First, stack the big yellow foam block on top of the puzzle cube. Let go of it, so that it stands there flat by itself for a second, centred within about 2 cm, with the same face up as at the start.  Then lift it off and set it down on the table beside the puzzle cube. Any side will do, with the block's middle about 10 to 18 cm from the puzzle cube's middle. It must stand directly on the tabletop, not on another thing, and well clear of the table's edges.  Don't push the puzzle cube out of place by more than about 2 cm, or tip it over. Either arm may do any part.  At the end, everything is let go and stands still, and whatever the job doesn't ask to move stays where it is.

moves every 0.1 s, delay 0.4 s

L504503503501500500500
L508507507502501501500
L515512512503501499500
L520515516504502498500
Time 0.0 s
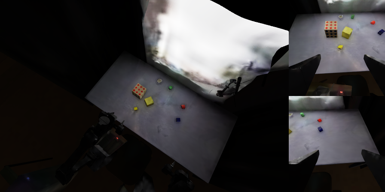C573 R555743211545566560580500440087 L457745287545568558580498440086

L527520521504502497500
L531523524505503496500
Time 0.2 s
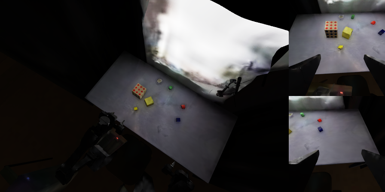C573 R555743211545566560580500440087 L457745288545568558580499440086

L536526527505503496500
L538527529506503495500
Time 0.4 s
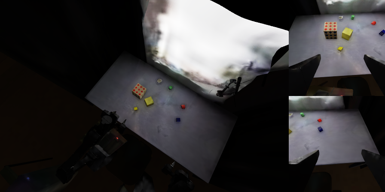C573 R555743211545566560580500440087 L461748290546566559579499439086

L539527530506503495500
L539528530506503495500
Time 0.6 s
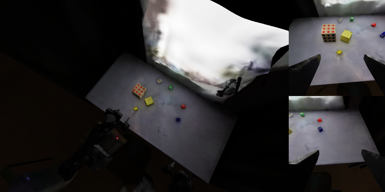C573 R555743211545566560580500440087 L466753294548563560578499438086

L539527530506504495500
L538528530505504495500
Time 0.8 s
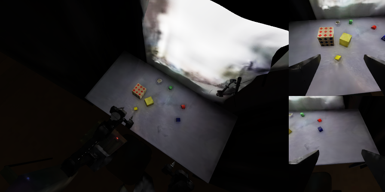C573 R555743211545566560580500440087 L474758300551560562577499436086

L533526526505503495500
L528525523504502496500
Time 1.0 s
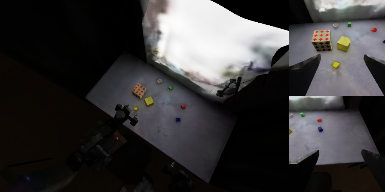C573 R555743211545566560580500440087 L481764306555555563576499435086

L522521518504502496500
L517518514503502497500
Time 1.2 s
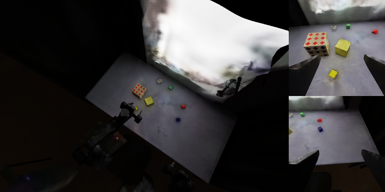C573 R555743211545566560580500440087 L489771312558551563574499433086

L511512510502502498500
L508508507
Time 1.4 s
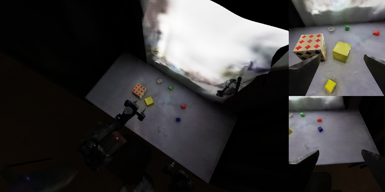C573 R555743211545566560580500440087 L495777317561547564573499432086

L503503504
hold
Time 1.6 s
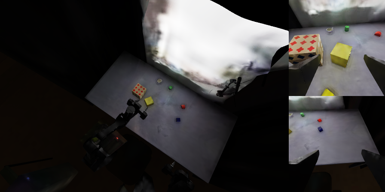C573 R555743211545566560580500440087 L499781320563545564572499431086

hold
hold
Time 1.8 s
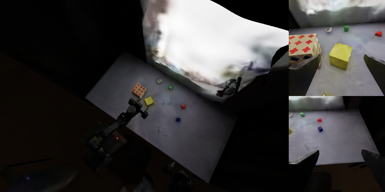C573 R555743211545566560580500440087 L501784321564543564571499430086

hold
L502504502
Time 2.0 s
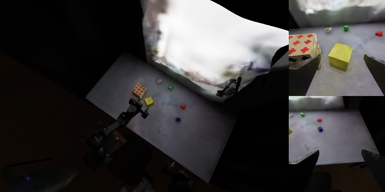C573 R555743211545566560580500440087 L502785322564543563571498429086

L504509504
L509516509501500499500
L512521512
L513521513
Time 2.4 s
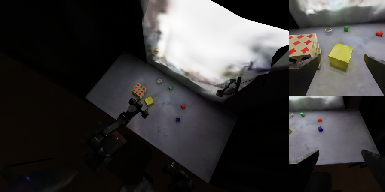C573 R555743211545566560580500440087 L502785322564543564571499430086

L512520512
L509515510
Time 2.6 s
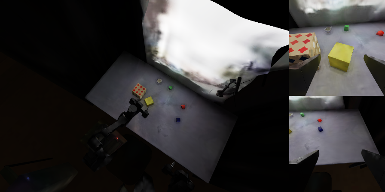C573 R555743211545566560580500440087 L503787323564543564571499429086

L508512507
L505508505
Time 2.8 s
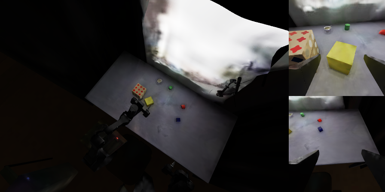C573 R555743211545566560580500440087 L505791326564542564571499429086

L503504504
L502502502500499500460
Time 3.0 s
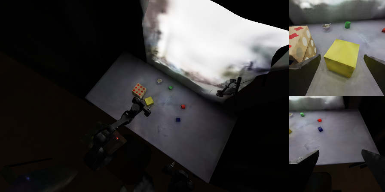C573 R555743211545566560580500440087 L508795328565542564571499429086

L501500501500499500460
L500500500500500500467
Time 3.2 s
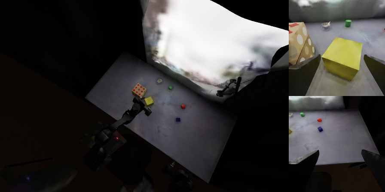C573 R555743211545566560580500440087 L509798329565542564571499429086

L500500500500500500484
L499501500500500500485
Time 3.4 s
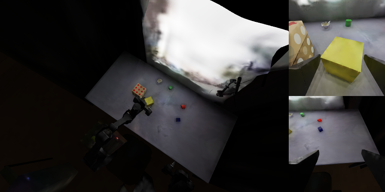C573 R555743211545566560580500440087 L509798329565542564571499429079

L500500500500500500485
hold
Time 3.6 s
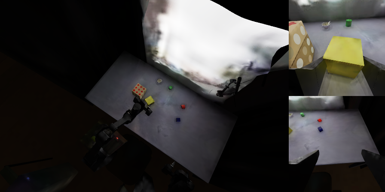C573 R555743211545566560580500440087 L510798329564542564571499430055

hold
hold
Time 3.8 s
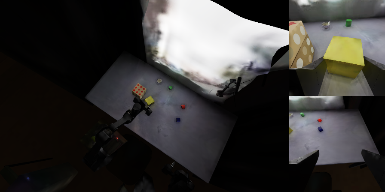C573 R555743211545566560580500440087 L510798330564542564571499430054

hold
hold
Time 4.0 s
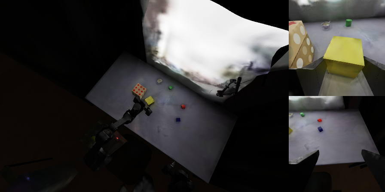C573 R555743211545566560580500440087 L510798329564542564571499430054

L499493500
L499487500
L499476500
L498468501
L494460504
L490455507
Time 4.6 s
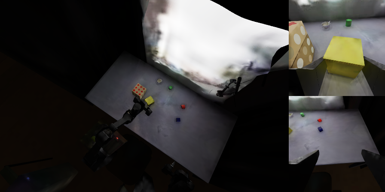C573 R555743211545566560580500440087 L509797329564543564571499430054

L483454513
L478457518
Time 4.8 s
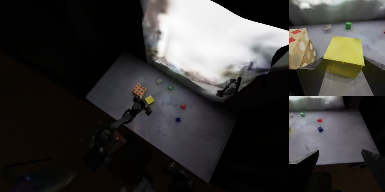C573 R555743211545566560580500440087 L509792330564543564571499430054

L470470526
L465481531
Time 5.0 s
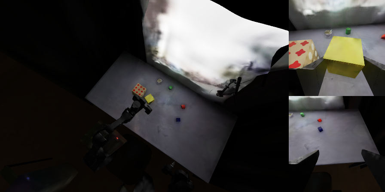C573 R555743211545566560580500440087 L508784331564542564571499430054

L468498528
L473509524
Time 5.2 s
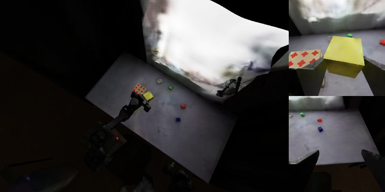C573 R555743211545566560580500440087 L505775334564542564571498430054

L482515517
L487516513
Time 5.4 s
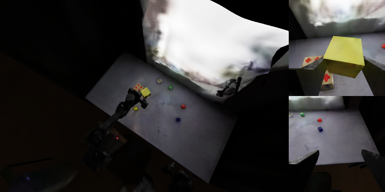C573 R555743211545566560580500440087 L499769340564542564571498430054

L491512509
L495511505
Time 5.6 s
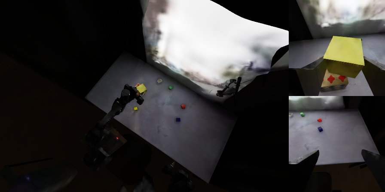C573 R555743211545566560580500440087 L492769346564542564572498430054

L498508502
L498506502
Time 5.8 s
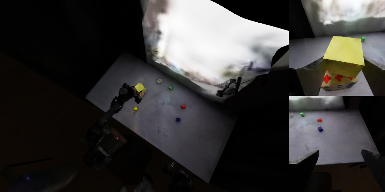C573 R555743211545566560580500440087 L489772349564542564572497430054

L500504500
L500502500
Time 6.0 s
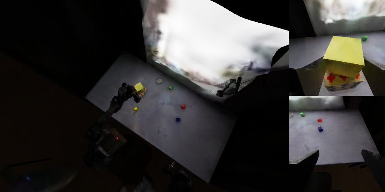C573 R555743211545566560580500440087 L487774351564542564572497430054

hold
hold
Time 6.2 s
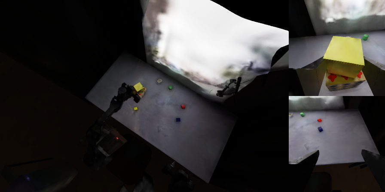C573 R555743211545566560580500440087 L487776351564542564571497430054

L499501500499500500533
L499501500499500500533
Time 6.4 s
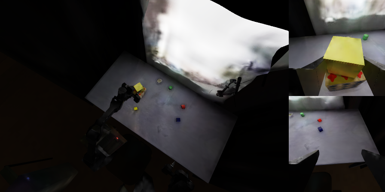C573 R555743211545566560580500440087 L487776351564542564571497430054

L500501500500500500525
hold
hold
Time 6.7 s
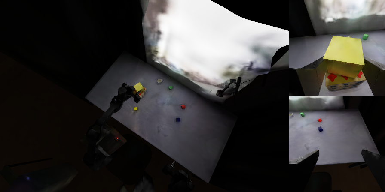C573 R555743211545566560580500440087 L487776351564542564571497430057

hold
hold
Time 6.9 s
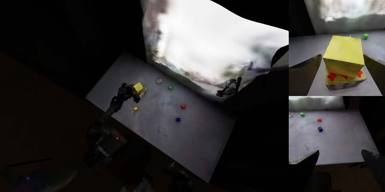C573 R555743211545566560580500440087 L487777351564542564571497430085

hold
hold
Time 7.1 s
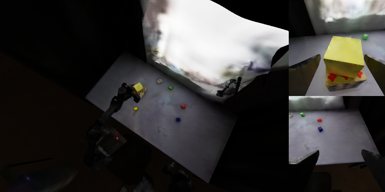C573 R555743211545566560580500440087 L487776351564542564571497430087

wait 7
L503499503
L505499505
L505499505
L504500504
L503501502500500500460
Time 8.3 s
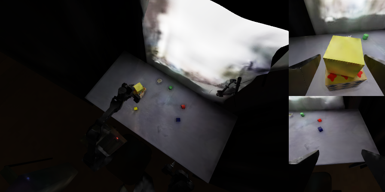C573 R555743211545566560580500440087 L487777351564542564571497430086

L501501501500500500460
L500500500500500500467
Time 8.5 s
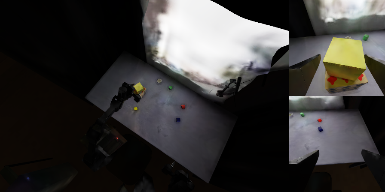C573 R555743211545566560580500440087 L488776352565542564571497430086

L500500500500500500486
L500500501500500500487
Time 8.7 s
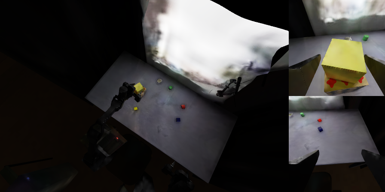C573 R555743211545566560580500440087 L489776353565542563571497430079

L500500500500500500487
L499499501500500500487
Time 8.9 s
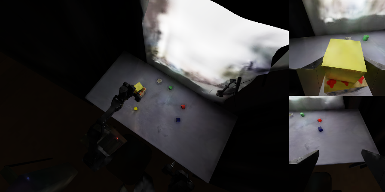C573 R555743211545566560580500440087 L489777353565542564571497430053

L498496498
L495489496
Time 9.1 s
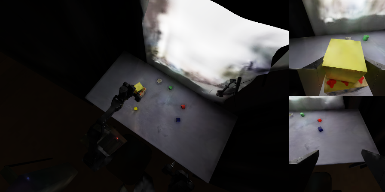C573 R555743211545566560580500440087 L489777353565542564571497430052

L487486491
L479484486
L469491479
L463498475
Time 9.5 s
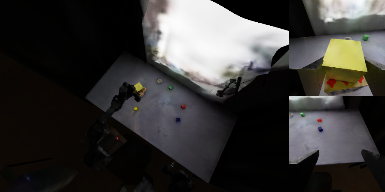C573 R555743211545566560580500440087 L488776352565543563571497430052

L461513474
L463523475
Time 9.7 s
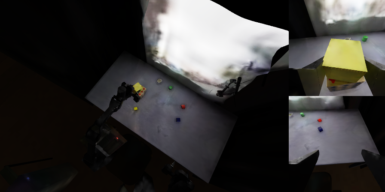C573 R555743211545566560580500440087 L485772350564542564571497430052

L470536480
L476542484
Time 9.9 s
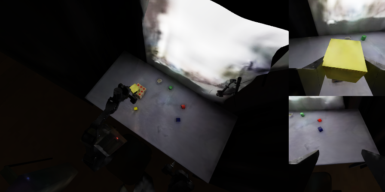C573 R555743211545566560580500440087 L479770346565542564571497430052

L485540490
L491538494
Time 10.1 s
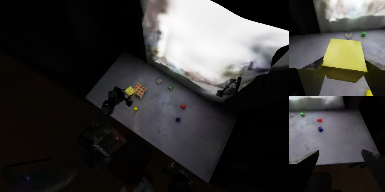C573 R555743211545566560580500440087 L471773341565542564571497430052

L496529497
L497524498
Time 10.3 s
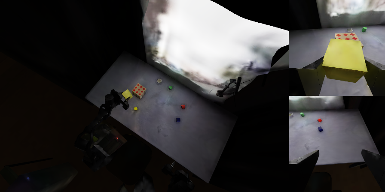C573 R555743211545566560580500440087 L465780337565542564571496430052

L499517500
L500513500
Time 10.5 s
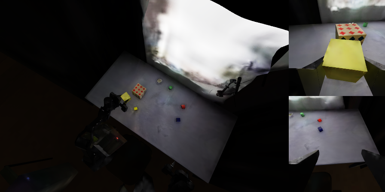C573 R555743211545566560580500440087 L462788335565542564571496430052

L500508500
L499506500
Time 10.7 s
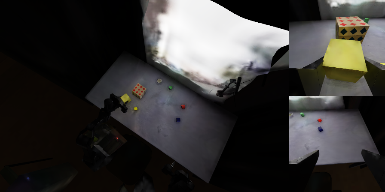C573 R555743211545566560580500440087 L461793334565542564571496430052

L500504500
L500503500
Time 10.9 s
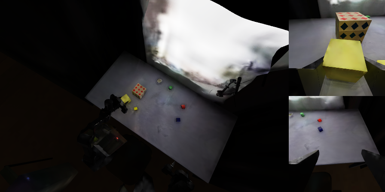C573 R555743211545566560580500440087 L461796334565542564571496430052

hold
hold
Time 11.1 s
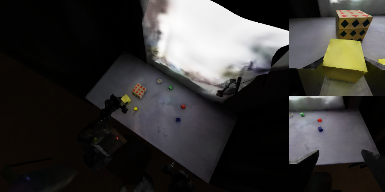C573 R555743211545566560580500440087 L461798334565542564571496430052

hold
L500499500500500500534
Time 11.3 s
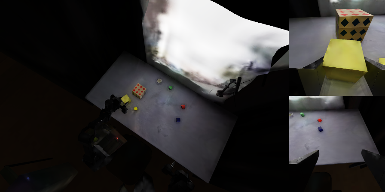C573 R555743211545566560580500440087 L461799334565542564571496430052

L500499500500500500534
L500499500500500500526
L500500500500500501505
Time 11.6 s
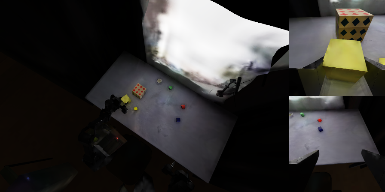C573 R555743211545566560580500440087 L461799334565542564571496430052

hold
hold
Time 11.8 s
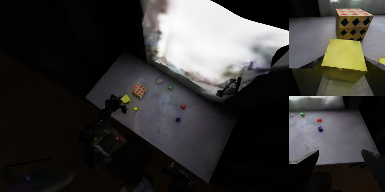C573 R555743211545566560580500440087 L461799334565542564571496430070

hold
L499495499
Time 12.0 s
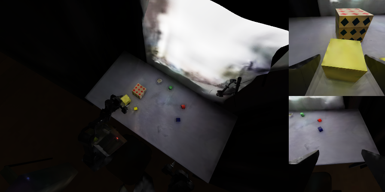C573 R555743211545566560580500440087 L461799334565542564571496430087

L498491497
L496483496
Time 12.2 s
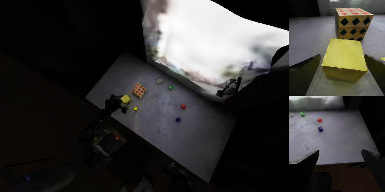C573 R555743211545566560580500440087 L461799334565542563571497430087

L495479495
L494472494
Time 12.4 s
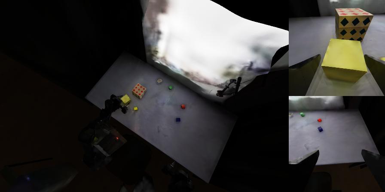C573 R555743211545566560580500440087 L461798334565542563571497430087

L494469493
L495472494500499500500
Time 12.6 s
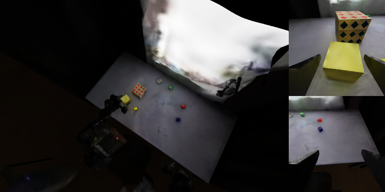C573 R555743211545566560580500440087 L460796334565542564571497430087

L496478496
L497485497
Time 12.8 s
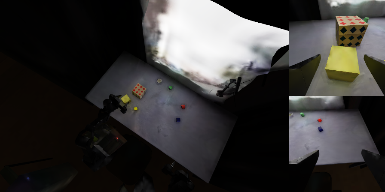C573 R555743211545566560580500440087 L459791333565542564571497430087

L498489498
L499495499
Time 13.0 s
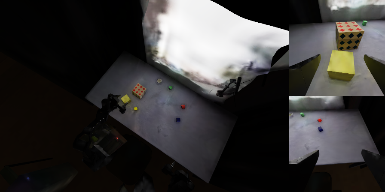C573 R555743211545566560580500440087 L458785332565542564571497430087

L500498500
hold
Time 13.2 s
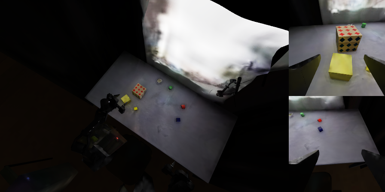C573 R555743211545566560580500440087 L458781331564542564572497430087

hold
hold
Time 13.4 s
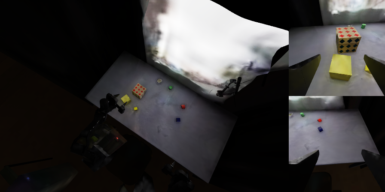C573 R555743211545566560580500440087 L457779331564542564572497430087

hold
hold
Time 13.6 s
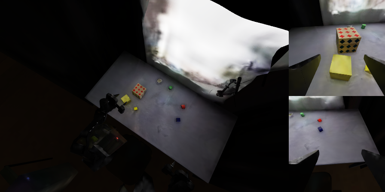C573 R555743211545566560580500440087 L457779331564542564572497431087

hold
hold
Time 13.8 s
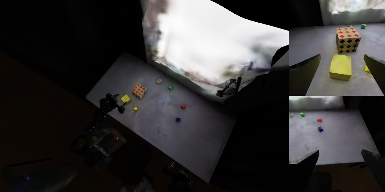C573 R555743211545566560580500440087 L457779331564542564572497430087

hold
hold
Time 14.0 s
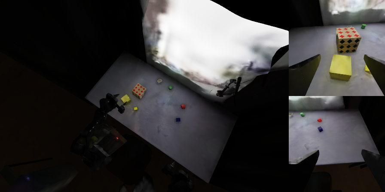C573 R555743211545566560580500440087 L457779331564542564572497430087

hold
hold
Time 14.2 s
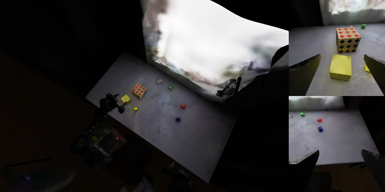C573 R555743211545566560580500440087 L457779331564542564572497430087

hold
hold
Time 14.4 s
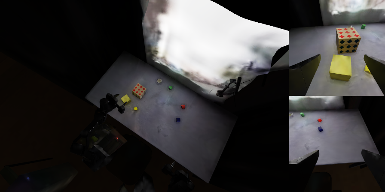C573 R555743211545566560580500440087 L457779331564542564572497430087

done
